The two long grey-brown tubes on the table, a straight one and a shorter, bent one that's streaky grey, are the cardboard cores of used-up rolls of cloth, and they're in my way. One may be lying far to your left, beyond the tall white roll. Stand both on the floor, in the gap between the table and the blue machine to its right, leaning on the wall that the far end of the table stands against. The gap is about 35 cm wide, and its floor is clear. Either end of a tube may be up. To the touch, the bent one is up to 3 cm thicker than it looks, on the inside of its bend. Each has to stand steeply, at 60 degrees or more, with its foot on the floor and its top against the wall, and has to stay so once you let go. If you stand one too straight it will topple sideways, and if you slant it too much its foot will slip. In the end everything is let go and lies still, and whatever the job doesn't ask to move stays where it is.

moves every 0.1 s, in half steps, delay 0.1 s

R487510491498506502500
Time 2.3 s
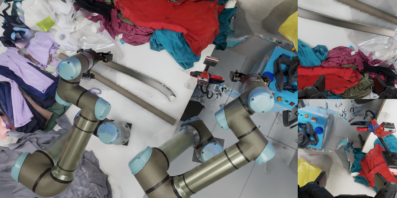C580 R575773312510587548402500519088 L414776343508587548402498521088

R472520481495512506500
R447538468493522511500
R431548465491528513500
R409566463490536519500
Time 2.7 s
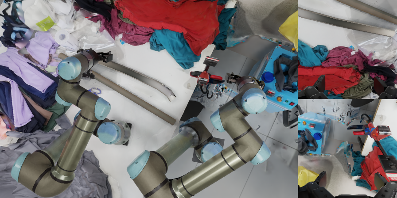C580 R568778307510590543405496530088 L414776343508587548402498521088

R399576464490542521500
R397580469490544523500
R400578478490542523500
R403574484492540523500
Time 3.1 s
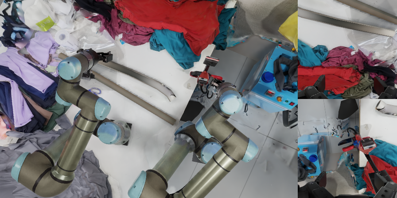C580 R550792302508593535417487554088 L414776343508587548402498521088

R403576488492542523500
R403574490492542521500
R402576492492542521500
R402576492492540521500
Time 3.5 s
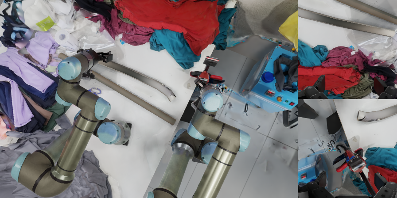C580 R532806300502596529437479575088 L414776343508587548402498521088

R400576492492542521500
R397576489490542521500
R395578489490544521500
R393578487490544523500
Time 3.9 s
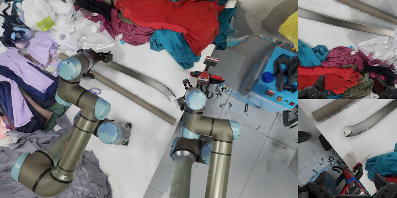C580 R514819298496597523462477589088 L414776343508587548402498521088

R391578487490546523500
R389578483490546521500
R387578482488546521500
R386578478488548521500
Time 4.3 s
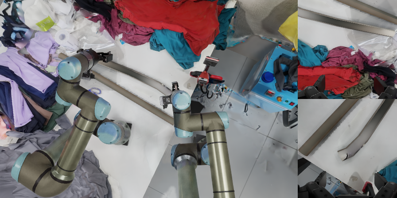C580 R494833295489598519492480598088 L414776343508587548402498521088

R386576478488548521500
R386576474488548521500
R386576474488548521500
R398566475488544521500
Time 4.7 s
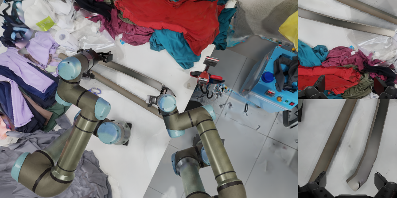C580 R473847291481597516524488596088 L414776343508587548402498521088

R408560476490540517500
R428546481492532515500
R436542481493528511500
R455528487495520510500
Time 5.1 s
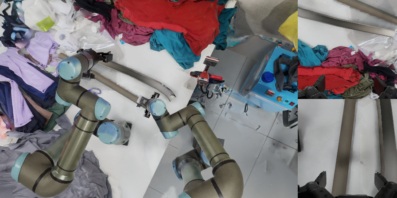C580 R459856287475596516546497589088 L414776343508587548402498521088

R463522490495514506500
R482510496498508504500
R492506497
hold
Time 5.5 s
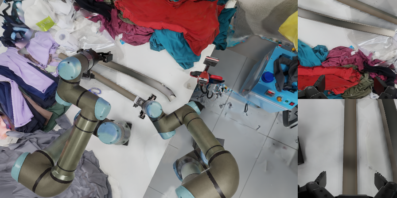C580 R454859286474595516552500586088 L414776343508587548402498521088

hold
hold
R500516502
R500534502
R502560500
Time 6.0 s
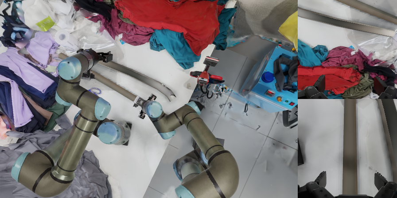C580 R454861286474595516552500586088 L414776343508587548402498521088

R502570500500498500500
R502568500
R500558500
R500546498
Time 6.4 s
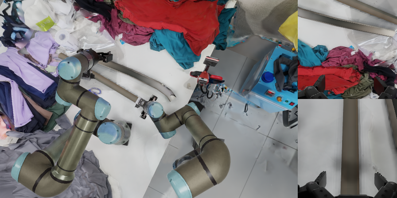C580 R454873287473595516551500586088 L414776343508587548402498521088

R500538498
R500528500
R500522500
R500512500500500500460
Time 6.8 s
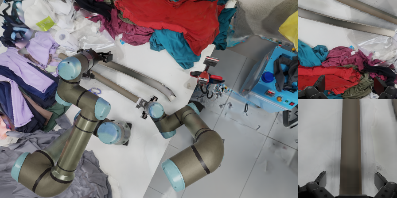C580 R454878287473595516551500586088 L414776343508587548402498521088

R500506498500500500460
R500500498500500500460
R500500498500500500460
R500500500500500500460
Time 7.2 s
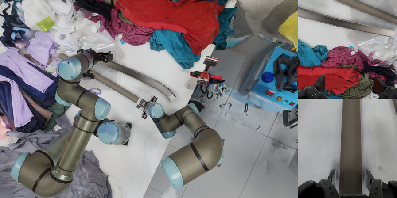C580 R454879286473595516551500586046 L414776343508587548402498521088

R500500500500500500460
R500500500500500500466
R500500500500500500466
R500500500500500500466
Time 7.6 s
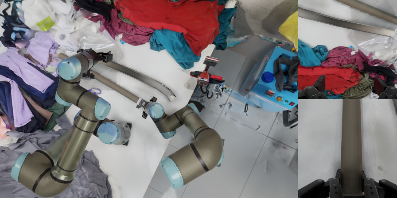C580 R454879286473595516551500586035 L414776343508587548402498521088

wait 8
R507488493498500498490
R511476487496500498490
R523452476494502495490
R529436471493502493490
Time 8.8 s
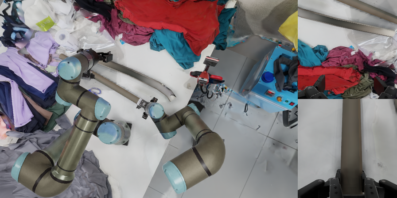C580 R456875284475596514551501586035 L414776343508587548402498521088

R544414460493504489490
R555402455493502487490
R566394448495502485490
R572390449495500485490
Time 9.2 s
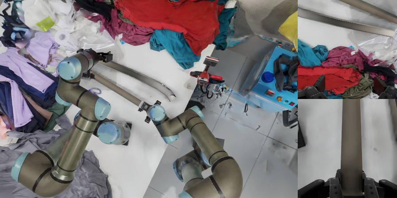C580 R466859276483598509553501585035 L414776343508587548402498521088

R581388452498500482490
R587384455498498480490
R595384459500496478490
R600384466502494478490
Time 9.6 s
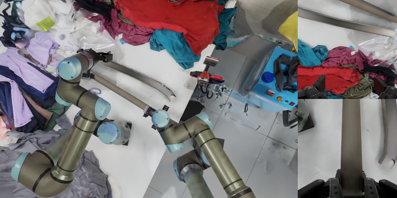C580 R481839267495600507551496586035 L414776343508587548402498521088

R607384481504490476490
R607384491506486477490
R610386509507480475490
R610388521509478475490
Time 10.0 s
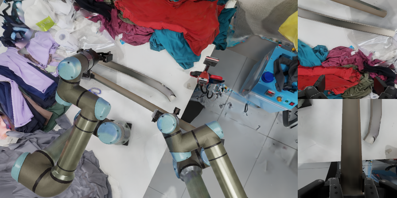C580 R500818264509599511543486589035 L414776343508587548402498521088

R608390543509474475490
R605394555511472475490
R599398571511468475490
R595400574511464475490
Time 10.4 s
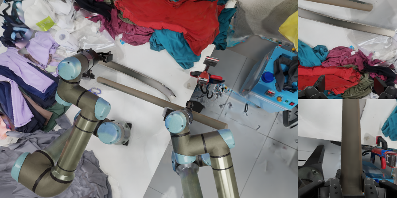C580 R520799273522596519524475594035 L414776343508587548402498521088

R586402583510462477490
R578404586510462479490
R567406587510462479490
R560406585510462479490
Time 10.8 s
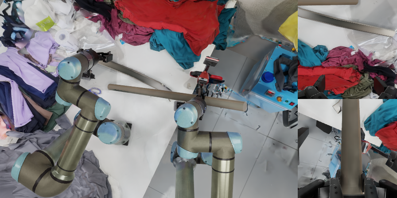C580 R534782288529590532497468595035 L414776343508587548402498521088

R550410582510460479490
R542410579510462479490
R533414574510460479490
R527414569510460479490
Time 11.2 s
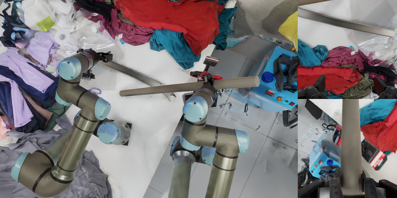C580 R542766303531584545470464588035 L414776343508587548402498521088

R520420562510460481490
R514420558510460481490
R507426549510460481490
R504426543510460481490
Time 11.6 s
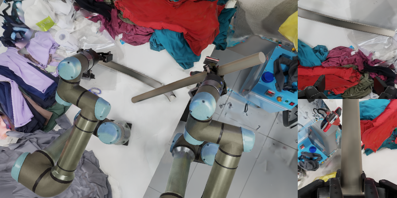C580 R545751313528577557444465575035 L414776343508587548402498521088

R499432532510460483490
R497432528508458483490
R494436517508458483490
R491436511510458483490
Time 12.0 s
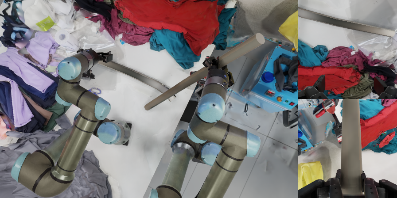C580 R544739318520571568423468556035 L414776343508587548402498521088

R488440503510460485490
R484438500510458483490
R482440498510462483490
R482442498512466483490
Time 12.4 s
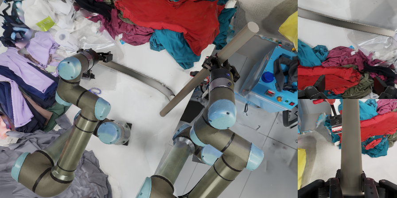C580 R541729319508565575409475532035 L414776343508587548402498521088

R484446496514474485490
R486448499514476485490
R488454499511480487490
R490458501511484489490
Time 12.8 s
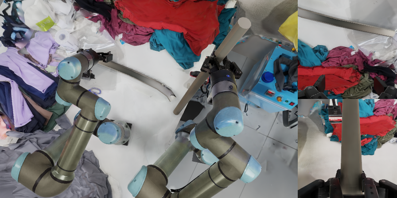C580 R539720319501559581403481515035 L414776343508587548402498521088

R492466501509488491490
R494470501509490491490
R496478502507492493490
R498484502507496495490
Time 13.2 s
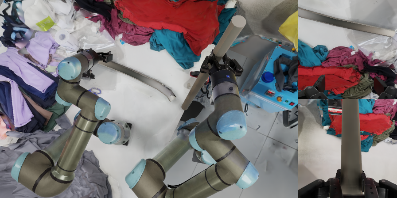C580 R538715319499555584401486508035 L414776343508587548402498521088

R498490500
R498494500
hold
hold
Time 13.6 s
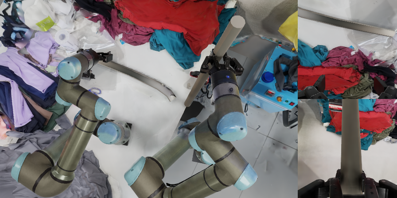C580 R537714319499553585401487507035 L414776343508587548402498521088

hold
hold
R504500496498498500490
R509502495496498500490
R517506490492498499490
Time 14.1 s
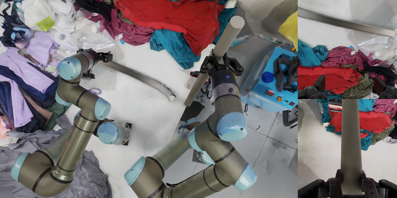C580 R538714318498554584401487506035 L414776343508587548402498521087

R517508488492498499490
R528510485492498497490
R532510485494498497490
R550518487497498494490
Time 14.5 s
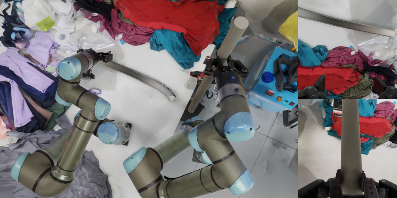C580 R542715316498558581401488506035 L414776343508587548402498521087

R565526493499498490490
R580542502499498486490
R583552511500498484490
R584566521498498484490
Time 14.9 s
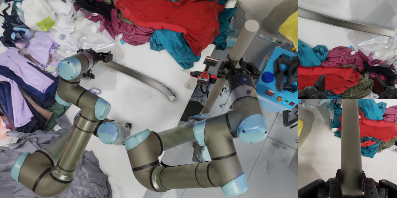C580 R555722316501559581400496504035 L414776343508587548402498521087

R585572529498498484490
R580584540499496486490
R577590550501496486490
R574606560503496490490
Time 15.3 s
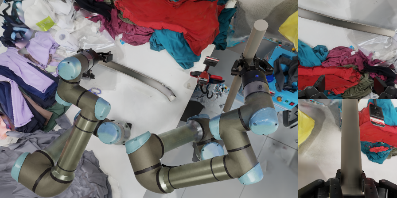C580 R570736322506559581400506502035 L414776343508587548402498521087

R572612566505496494490
R567624569506494503490
R565626569506492505490
R560632566503492508490
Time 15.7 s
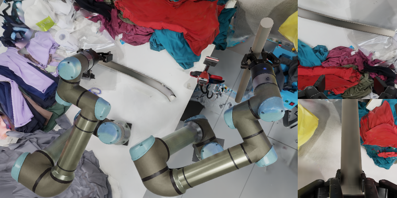C580 R583757334504556583400507499035 L414776343508587548402498521087

R558634564503492508490
R552636562501494508490
R550638563501494506490
R542640563499496506490
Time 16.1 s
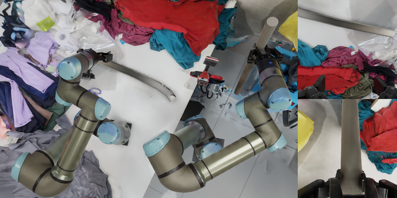C580 R593781346498555584400503495035 L414776343508587548402498521087

R536642562499496506490
R530644561
R528644561500496502490
R526646561
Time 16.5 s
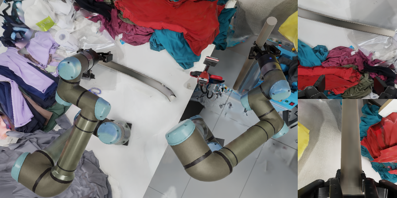C580 R599806357495555584400501493035 L414776343508587548402498521087

R524646559500496504490
R522648557
R525648555
R527648555502498502490
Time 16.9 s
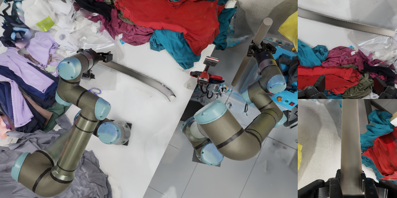C580 R604832368493554584400500491035 L414776343508587548402498521087

R527646553
R525648551502496502490
R523648549
R523650547502496502490
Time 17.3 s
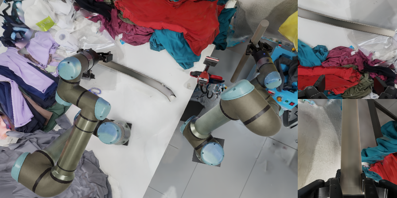C580 R609859377491554584401499490035 L414776343508587548402498521087

R519650546
R517652548
R513652550502500502490
R511652551
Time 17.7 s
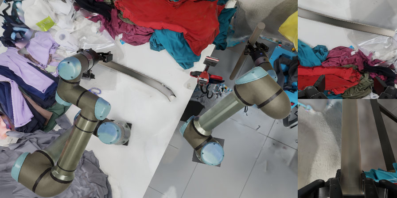C580 R612885386489552584401498489035 L414776343508587548402498521087

R507652551500500504490
R501640548496500504490
R496628544494500503490
R492610537494500503490
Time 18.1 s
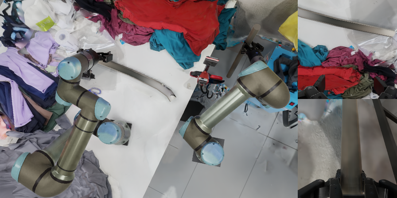C580 R613911395489553584401496489035 L414776343508587548402498521087

R490598535493502505490
R491582527491502505490
R490570523492502503490
R490552515494500503490
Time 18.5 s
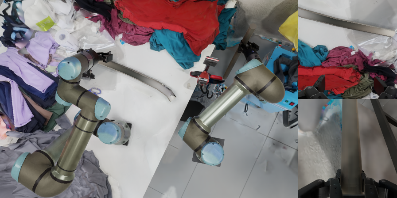C580 R612926400488557581401493490035 L414776343508587548402498521087

R491540513494500503490
R495522506
R496512502
R498504500
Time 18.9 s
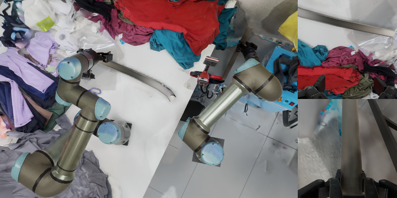C580 R611931402487559580401492490035 L414776343508587548402498521087

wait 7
R500502500
R500504500
R500506500
R500504500
R500504500
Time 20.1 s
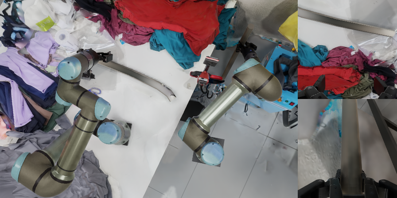C580 R611932402487559580401491490035 L414776343508587548402498521087

R500504502502502500490
R500504502
R500504502
R500504500
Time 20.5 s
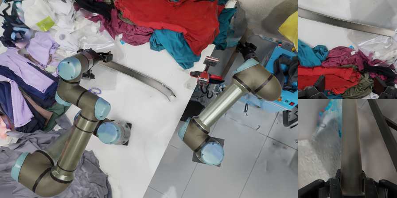C580 R611933402488558580401491491035 L414776343508587548402498521087

R500504500
R500504500
R502504502
R500504502
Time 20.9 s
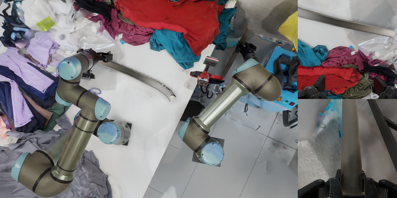C580 R611934402488558580401491491035 L414776343508587548402498521087

R500504502502500502490
R500504500
R502504500
R504504500
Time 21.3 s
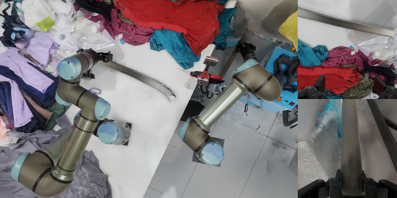C580 R611935402487558580401490491035 L414776343508587548402498521087

R502504500
hold
R502502500
R502504500
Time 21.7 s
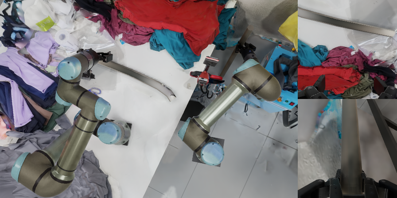C580 R611936402487558581401490491035 L414776343508587548402498521087

R502506500
R502504500
R502504500
R500504500
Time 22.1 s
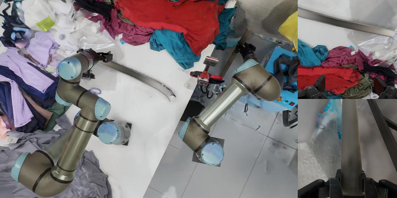C580 R611937402487558581401490491035 L414776343508587548402498521087

R500506498
R500500500
hold
R500498500
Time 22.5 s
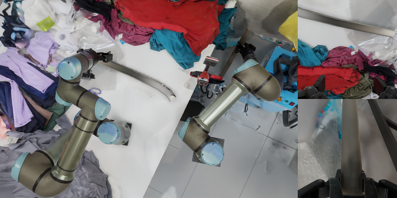C580 R611937402487558581401490491035 L414776343508587548402498521087

R500496500
R500494500
R502492500
R502494502
R502494502
R505496511
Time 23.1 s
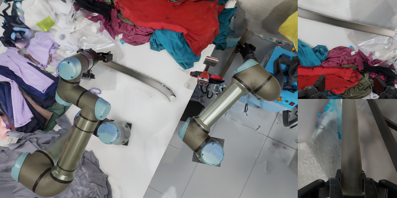C580 R611936402487558580401490491035 L414776343508587548402498521087

R508498517498500500490
R517500532496500502490
R520506540492500503490
R525506553491500505490
R525510555491500505490
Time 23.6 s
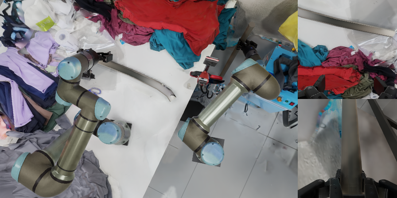C580 R614937409486561578401488491035 L414776343508587548402498521087

R523510551492500503490
R521512548492500503490
R518510540492500503490
R517510534494500503490
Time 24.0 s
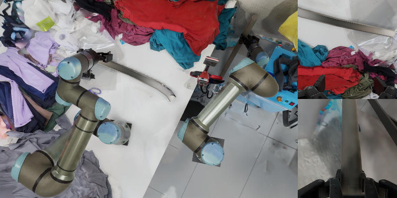C580 R618939418484565575401485492035 L414776343508587548402498521087

R512506523
R508506517
R503502508
hold
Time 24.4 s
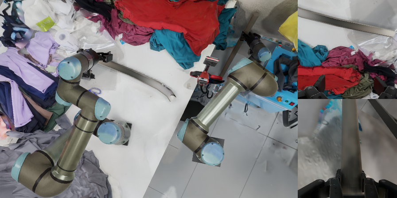C580 R620940421484566574402484492035 L414776343508587548402498521087

hold
hold
R500498500498500500540
R500498500498500500540
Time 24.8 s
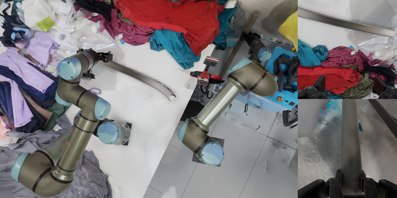C580 R620940421484566574402484492035 L414776343508587548402498521087

R500498500500500500540
R502496502502500500531
R502498502500500500519
R502502498498500500507
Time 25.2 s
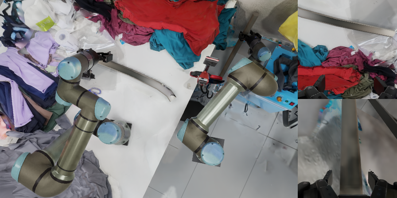C580 R619940422484566574402484492076 L414776343508587548402498521087

hold
hold
R502496502
hold
hold
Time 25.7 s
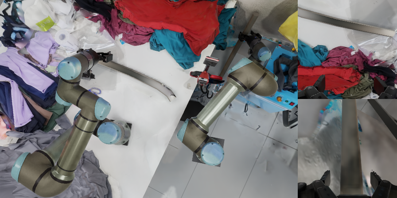C580 R620940422484566573402484492076 L414776343508587548402498521087

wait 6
R504494484 L502508500498496500500
R505488466 L502518500498492498500
R506466442500502500500 L504536500496484498500
R505450432498504502500 L506546501494480497500
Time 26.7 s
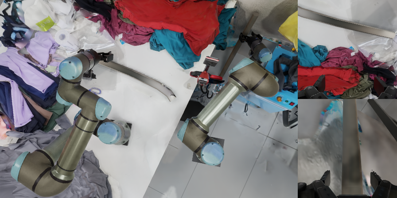C580 R620938417484566573402484493076 L414778343507588547401499517087

R502418426496506502500 L510560499492474497500
R498398425494508501500 L512568499490472495500
R489378431494510499506 L514576499490468495500
R486378436492510499506 L514572499492468495500
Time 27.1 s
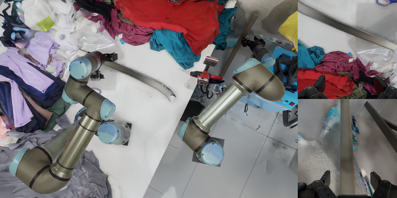C580 R620921403487569572401483498076 L416790342502590543400502500087

R482376440492512499507 L514574497492468497500
R480376440492512499500 L512574497492468497500
R478376439492512499500 L514576497492468497500
R478376439492512499500 L514576497492466495500
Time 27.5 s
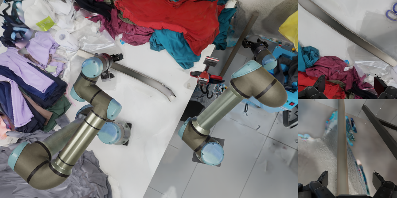C580 R617898393492572569401484506083 L419803342495592538402504479087

R478376439494512497500 L517574496492468495500
R478378437494514497500 L515574493492468497500
R480380438494514495500 L517574492494468497500
R480378438494514495500 L515574491494466497500
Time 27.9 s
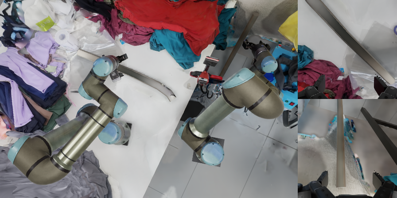C580 R613876382499575566402486514083 L422817341490594533409504460087

R480378438496514496506 L517572492494466497500
R478378437496514496506 L517572490492468499500
R478378437497516494505 L517574488494468499500
R478378437497516494500 L517574488494468497500
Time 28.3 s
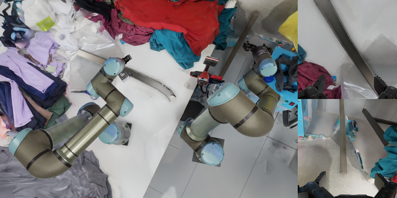C580 R610853370508576564403490523088 L425829339485595526419503441087

R474378437499516494500 L517572488494466497500
R474380437499516494500 L518572486494466497500
R473382435501516492500 L518572484494466499500
R473380435501516492500 L518572484496466500500
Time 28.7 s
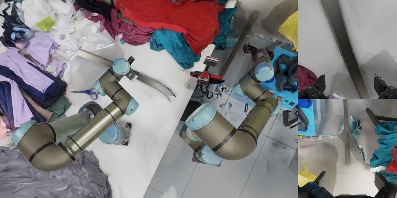C580 R606831359518576563406495533088 L428842337482596520433503426087

R472394439501514492500 L518564486496470500500
R475404445501514494500 L516558486496474500500
R480426456501512494500 L513546487496478500500
R482434462500510496500 L509540489496480500500
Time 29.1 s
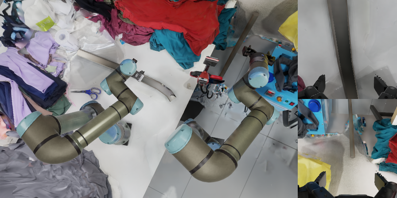C580 R601813349527574561409498541088 L431853334479597514447500415087

R487454473500506496500 L507528493498486500500
R490462479 L505522494498490500500
R495484491 L502512496
R498494496 L502506498
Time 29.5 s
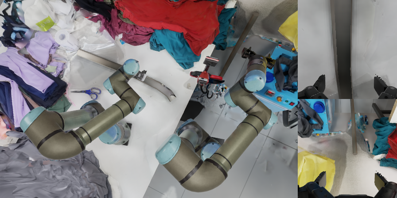C580 R599805345530574561410500544088 L432857333478597511454500411087

hold
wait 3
L500514502
L502530502
L498552504
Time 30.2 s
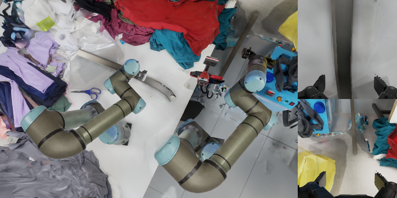C580 R599805345529574561410500544088 L432859333478597511454500411087

L496562504
L489566507
L485566507
L481556508
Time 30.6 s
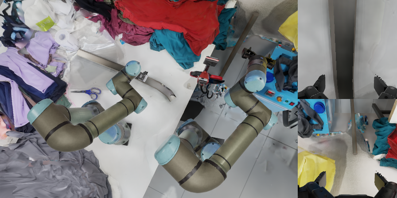C580 R599805345529574561410500544088 L431870334478597511454500411087

L481548506
L483536506
L485530505
L490522503
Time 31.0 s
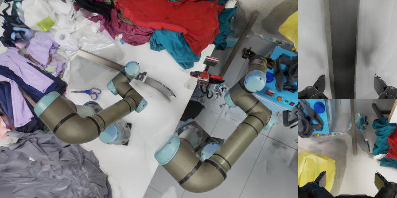C580 R599805345529574561410500544088 L429878336478597511454500411087

L492516503
L496510502500500500460
L496504502500500500460
L498502500500500500460
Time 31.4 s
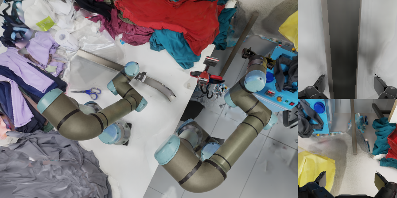C580 R599805345529574561410500544088 L428880336478597511454500411073

L498500498500500500460
L498500498500500500460
L496500498500500500460
L498500500500500500460
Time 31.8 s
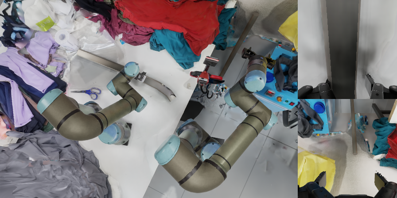C580 R599805345529574561410500544088 L428880336479597511454500411059

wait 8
R494484497 L510484499
R488468497 L519468496
R477434492502502502500 L541440494500500496490
R473416489 L551426493501502492490
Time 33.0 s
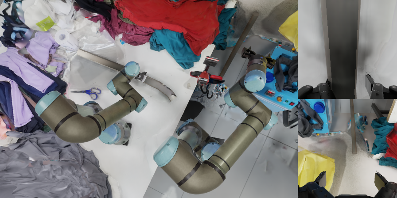C580 R598801344529574561410499544088 L430875335479597511454500411059

R462386482504502502500 L575404494500504484490
R458374480504500502500 L585396495498504478490
R450362475506500503500 L597386494497502472490
R452364475 L595388494495502469490
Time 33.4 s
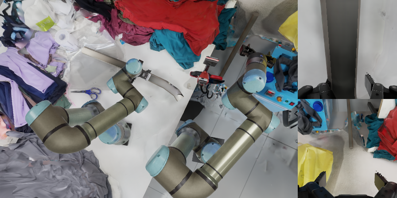C580 R590779341528573562410497544088 L444857334491599510453505412059

R451364473506500503500 L596386488495498469490
R453364471 L592386483493496469490
R453364469506500503500 L591384475491490467490
R453364469504500502500 L587382473489488467490
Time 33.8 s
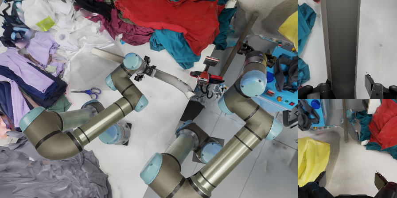C580 R582754336527572564410494544088 L461837331510599506456510411059

R451366469506500503500 L588384467488484465490
R449366469 L590384467488482465490
R443370466506500503500 L592388467486482462490
R439370464 L594388469486482462490
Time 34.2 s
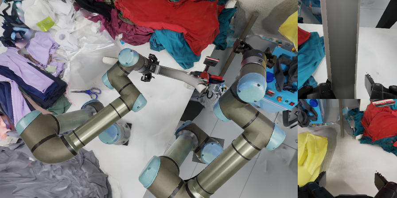C580 R573730330526570567410492544088 L477816325532595501469511406059

R433378463506498503500 L592394469486484462490
R428380460506496503500 L592398469486484464490
R420392456506496503500 L585404473486484464490
R413394451506496503500 L583404472486484464490
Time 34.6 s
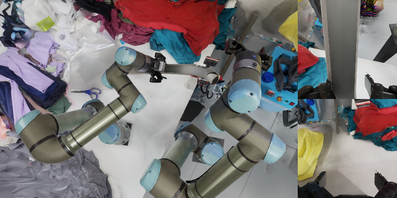C580 R560708323524568570410488542088 L493798320553585497481508402059

R407404446506496501500 L577408474486486464490
R405408442506494501500 L575408472485488466490
R413422443506494501500 L569412475485488468490
R423432446506492501500 L569414475485488468490
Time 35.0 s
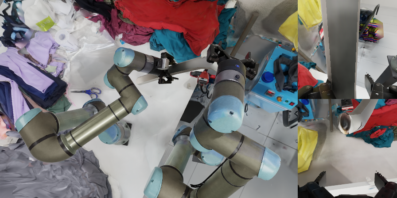C580 R543691313521565573409487538088 L506782316570571495491502400058

R436448453506494501500 L567414475485490468490
R444456458506494501500 L567412475485490468490
R461470468 L559420476487492473490
R470478475504496500500 L552428479489494475490
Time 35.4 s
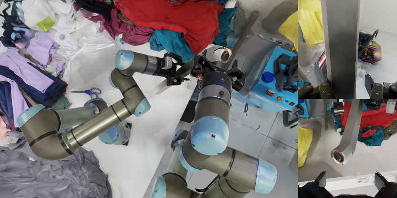C580 R532682305518562576407485534088 L517766311583556494498494400058

R485490486 L542442482492498479490
R495496493 L538450484494498483490
L527464487495498487490
L521472490497498492490
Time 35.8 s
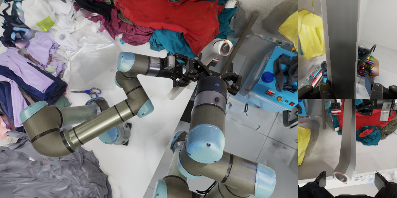C580 R531681304517562577407484533088 L524757308588546494498489401058

L511484495
L506494499
hold
hold
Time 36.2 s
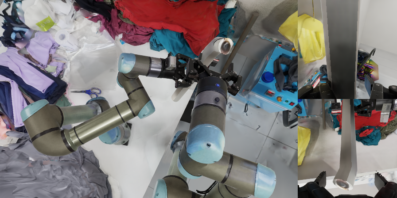C580 R531681304517561577407484533088 L525756308589545494499489401058

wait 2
R507510511
R514520522500502502500
R522536540500502504500
R523542549499502506500
R519542548
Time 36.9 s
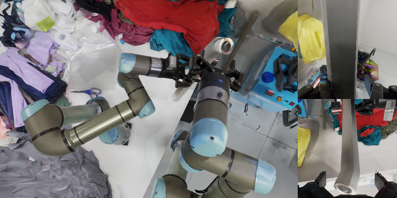C580 R534686309517562577408483534088 L525755308589545494499489401058

R512534541
R507526533
R507524529
R506518523
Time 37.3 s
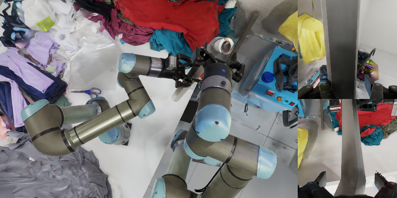C580 R536691316516562577408482534088 L525755308589545494499489401058

R504514519
R501508510500500500460
R499506506500500500460
R500502502500500500460
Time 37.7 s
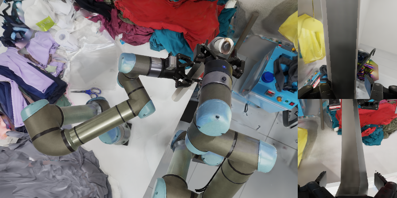C580 R536693318516562577408482534071 L525755308589545494499489401058

R500500502500500500460
R500500502500500500460
R500500502500500500460
R500500502500500500460
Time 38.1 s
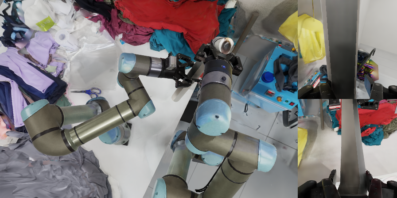C580 R536693318516562577408482534054 L526756308589545494498489401058

R500500502500500500460
R500500500
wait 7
L500498500500500498530
L502498500500500498530
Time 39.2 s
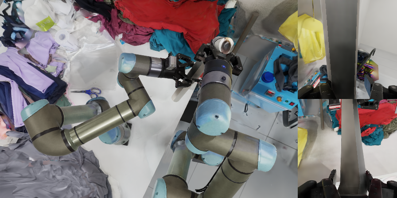C580 R536693318516562577408482534054 L526755308589545494499489401058

L484490500500500498530
L468486503498500502524
L427468509500500502512
L402458516
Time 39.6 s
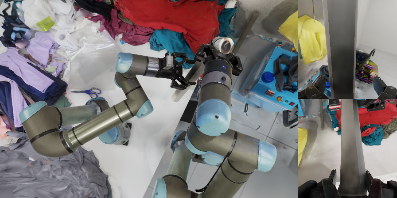C580 R536693318516562577408482534054 L520753308589544493498488401087

L379456524
L379460526
L395470525
L413476523
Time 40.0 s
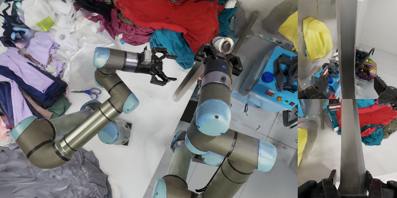C580 R536693318516562577408482534054 L499745312589544494498489401087

L442486518
L454488513
L477494506
L490498503
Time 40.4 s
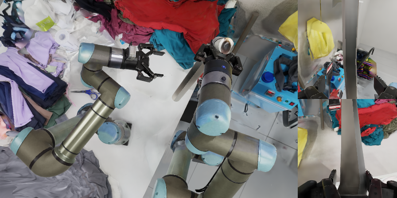C580 R536693318516562577408482534054 L490743315589544494498489401087

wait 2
R504504498498500500490
R509510495496500498490
R515518489492500495490
R520524484491502493490
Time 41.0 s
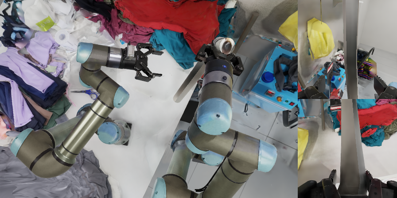C580 R537695317517563575408484535054 L490743315589544494498489401087

R530534479487502491490
R536544478485502488490
R554562481483502486490
R564578486484504484490
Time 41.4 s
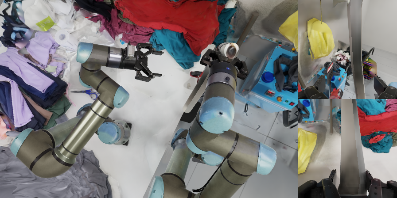C580 R544702314522569569407493537054 L490743315589544494498489401087

R580596502488504483490
R583602515492504483490
R589612529498502484490
R587616537499502486490
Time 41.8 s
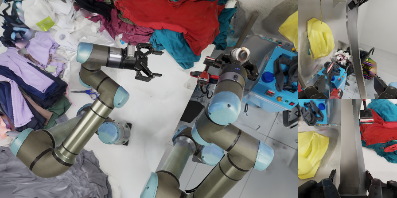C580 R559721316531570564408506539054 L490743315589544494498489401087

R586622545501502488490
R583626549503502490490
R581630553503500492490
R577632554505498494490
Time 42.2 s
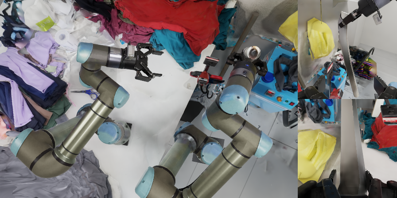C580 R575744325537567564409511540054 L490743315589544494498489401087

R570634558
R567638557504498498490
R562640559
R560640560504498500490
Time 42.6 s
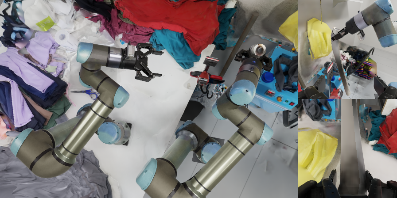C580 R587769335537565566409512539054 L490743315589544494498489401087

R556640562502496504490
R554642564504496504490
R552642564502496504490
R552644564502496504490
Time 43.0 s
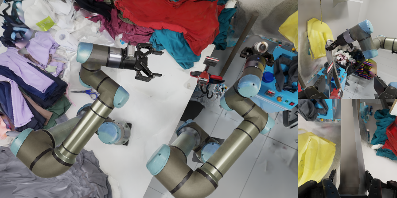C580 R597795346534565568408509537054 L490743315589544494498489401087

R552642564501496506490
R552644564501496506490
R550644561502496504490
R548646559500496504490
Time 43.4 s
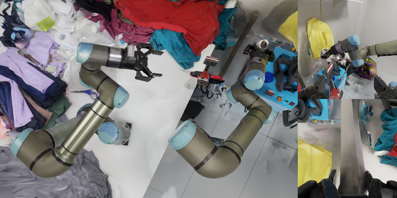C580 R606820358530565569407506535054 L490743315589544494498489401087

R546648557
R544648557500496504490
R542650557
R541650554500496504490
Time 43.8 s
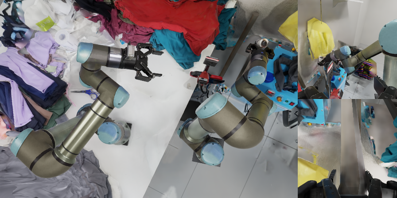C580 R615847368527566570406504533054 L490743315589544494498489401087

R541650552
R539650552502498504490
R539652552
R539652554504498504490
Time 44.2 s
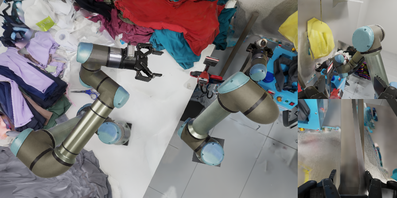C580 R622875377525566570405502532054 L490743315589544494498489401087

R541652552
R541650552
R545648553500498502490
R547650555
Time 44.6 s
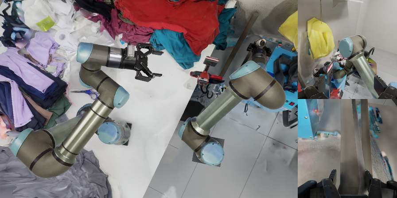C580 R630902386524566571405501532054 L490743315589544494498489401087

R543640551
R542628544
R536608538
R535598536
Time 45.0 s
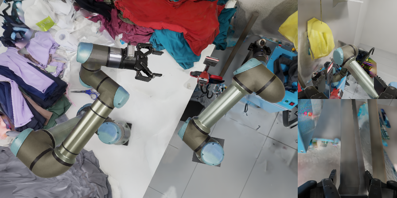C580 R638925395523566571405500531054 L490743315589544494498489401087

R525580527498500502490
R522568522
R516548516
R513538513
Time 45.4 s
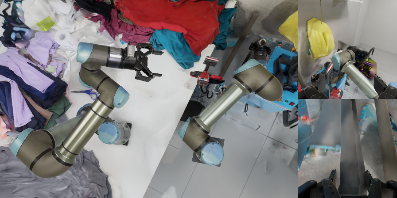C580 R642938399523567571405500531054 L490743315589544494498489401087

R507520507
R504510504
hold
hold
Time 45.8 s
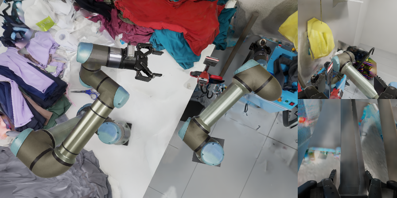C580 R643941400523567571405500531054 L490743315589544494498489401087

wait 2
R498502500
R498504500
R498506502498500500490
R500506502
R500504502
R500504502
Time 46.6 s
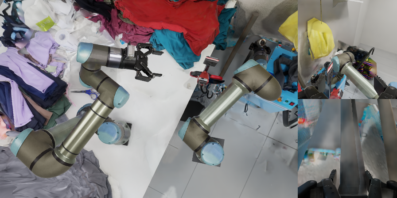C580 R643942400523568570405500531054 L490743315589544494498489401087

hold
R498504502
R498504502498500502490
R498506502
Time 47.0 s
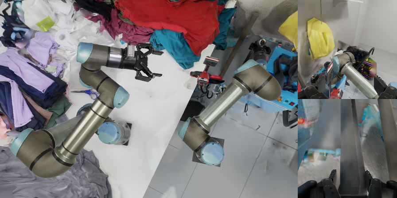C580 R643942401523568570405500531054 L490743315589544494498489401087

R500506502
R500502502
R500504502
hold
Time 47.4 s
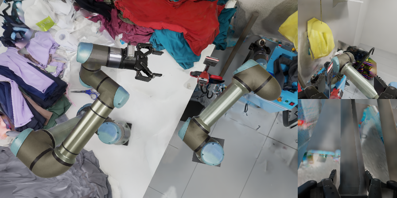C580 R643944401522569569405499531054 L490743315589544494498489401087

R500504502
R498506500
R498506500
R500504502
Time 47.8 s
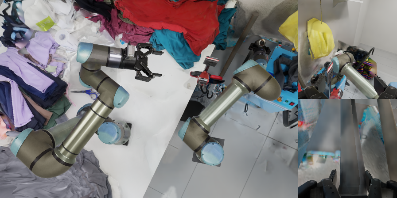C580 R643944401522569569405499531054 L490743315589544494498489401087

R500504502
R500504502
R498504500
R500504500
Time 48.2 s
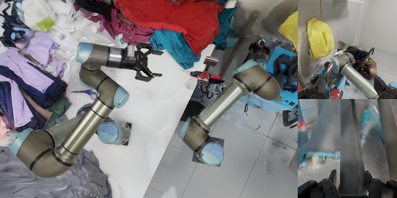C580 R643945401522569569405499531054 L490743315589544494498489401087

R498506500
R500504502
R500504502
R500504502
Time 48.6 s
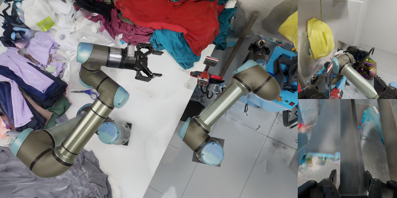C580 R643946401522569569405500531054 L490743315589544494498489401087

R498506500
R498504500
R500502500
R500504502
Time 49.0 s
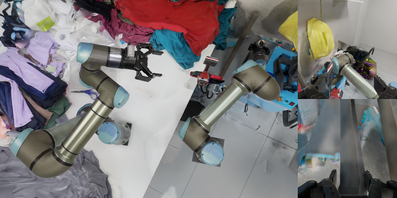C580 R643947401522569569405499531054 L490743315589544494498489401087

R500504502
R500506500
R500504500
R500504500
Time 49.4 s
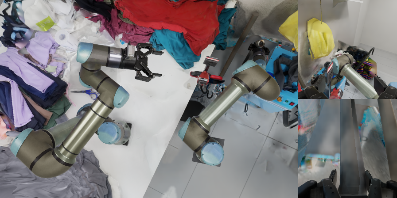C580 R643948401522569569405499531054 L490743315589544494498489401087

R500504502
R500506500
R500500500
R500500500
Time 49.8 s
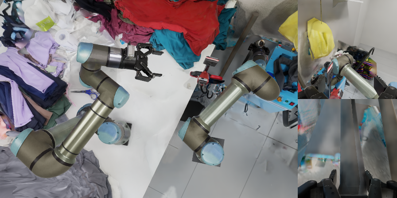C580 R643948401522568570405500531054 L490743315589544494498489401087

R500498500
R502496502
R500494500
R500494500
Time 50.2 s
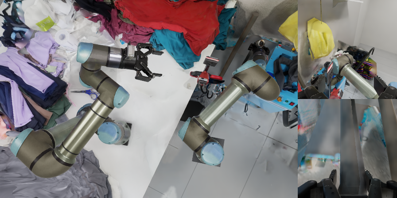C580 R643948401522569569405499531054 L490743315589544494498489401087

R505496509
R510498517498500500490
R517502532496500502490
R516508536492500503490
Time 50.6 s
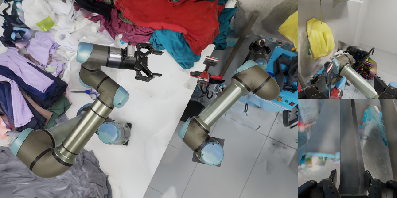C580 R645948403522570568405499531054 L490743315589544494498489401087

R521510546491500505490
R523512549491500505490
R521512548491500505490
R520512544492500503490
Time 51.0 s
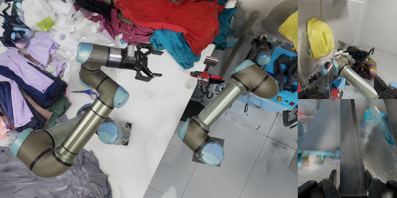C580 R649950412520574565405498531054 L490743315589544494498489401087

R516510536492500503490
R515510532494500503490
R510508521
R506506517
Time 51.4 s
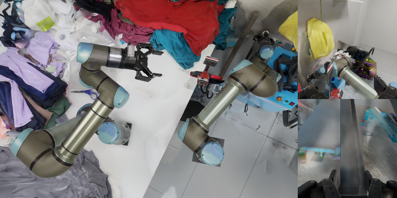C580 R652952418518577561405498531054 L490743315589544494498489401087

R501504506
hold
hold
hold
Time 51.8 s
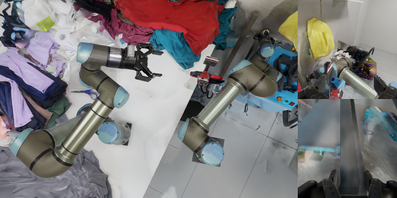C580 R652952419518577561405498531053 L490743315589544494498489401087

R500500500500500500535
R500500500500500500535
R500500500500500500535
R500500500500500500527
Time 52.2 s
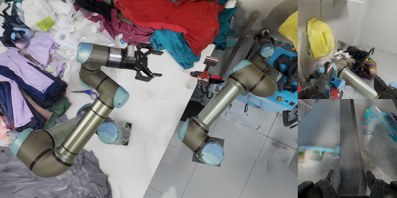C580 R652952419518577561405498531073 L490743315589544494498489401087

R500500500500500500515
hold
hold
hold
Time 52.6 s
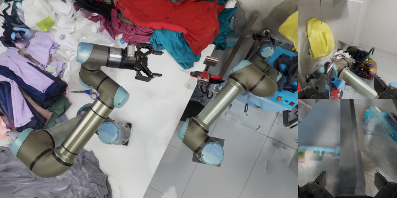C580 R652952419518577561405498531088 L490743315589544494498489401087

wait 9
R495494485
R491488469
R479466448
R472446439502498500500
R448418436502492502500
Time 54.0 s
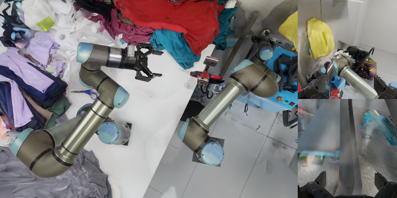C580 R648949410518577561405497531088 L490743315589544494498489401087

R437398443504488502500
R454402441502492502500
R479424433
R501460432498506498500
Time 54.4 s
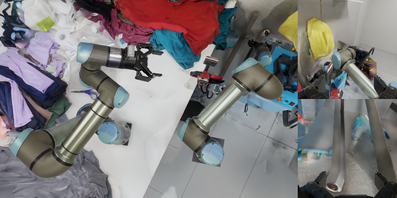C580 R639934399513577562404495526088 L490743315589544494498489401087

R504478438498510496500
R500486458498510496500
R491480471500506498500
R491482489
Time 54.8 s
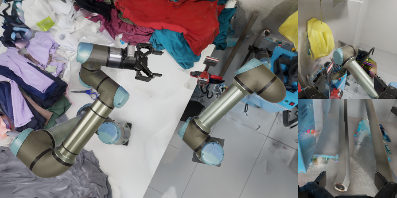C580 R638931390518577561405497531088 L490743315589544494498489401087

R496488498
R504494504
R502496502
R502496502
R502496502
R502496502
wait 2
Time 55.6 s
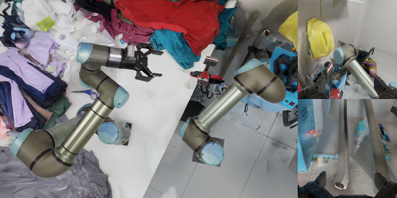C580 R638930389518577561405497531088 L490743315589544494498489401087

hold
hold
hold
hold
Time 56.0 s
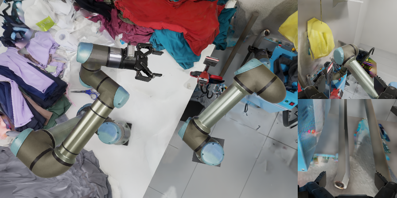C580 R638929390518577561405497531088 L490743315589544494498489401087

hold
hold
hold
hold
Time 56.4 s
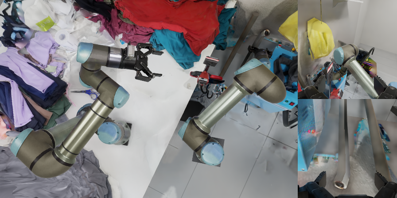C580 R638929390518577561405497531088 L490743315589544494498489401087

hold
hold
hold
hold
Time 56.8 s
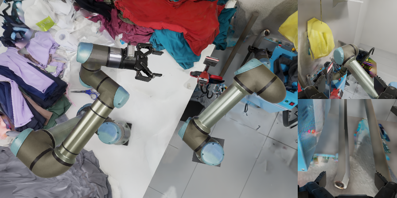C580 R638929390518577561405497531088 L490743315589544494498489401087

done
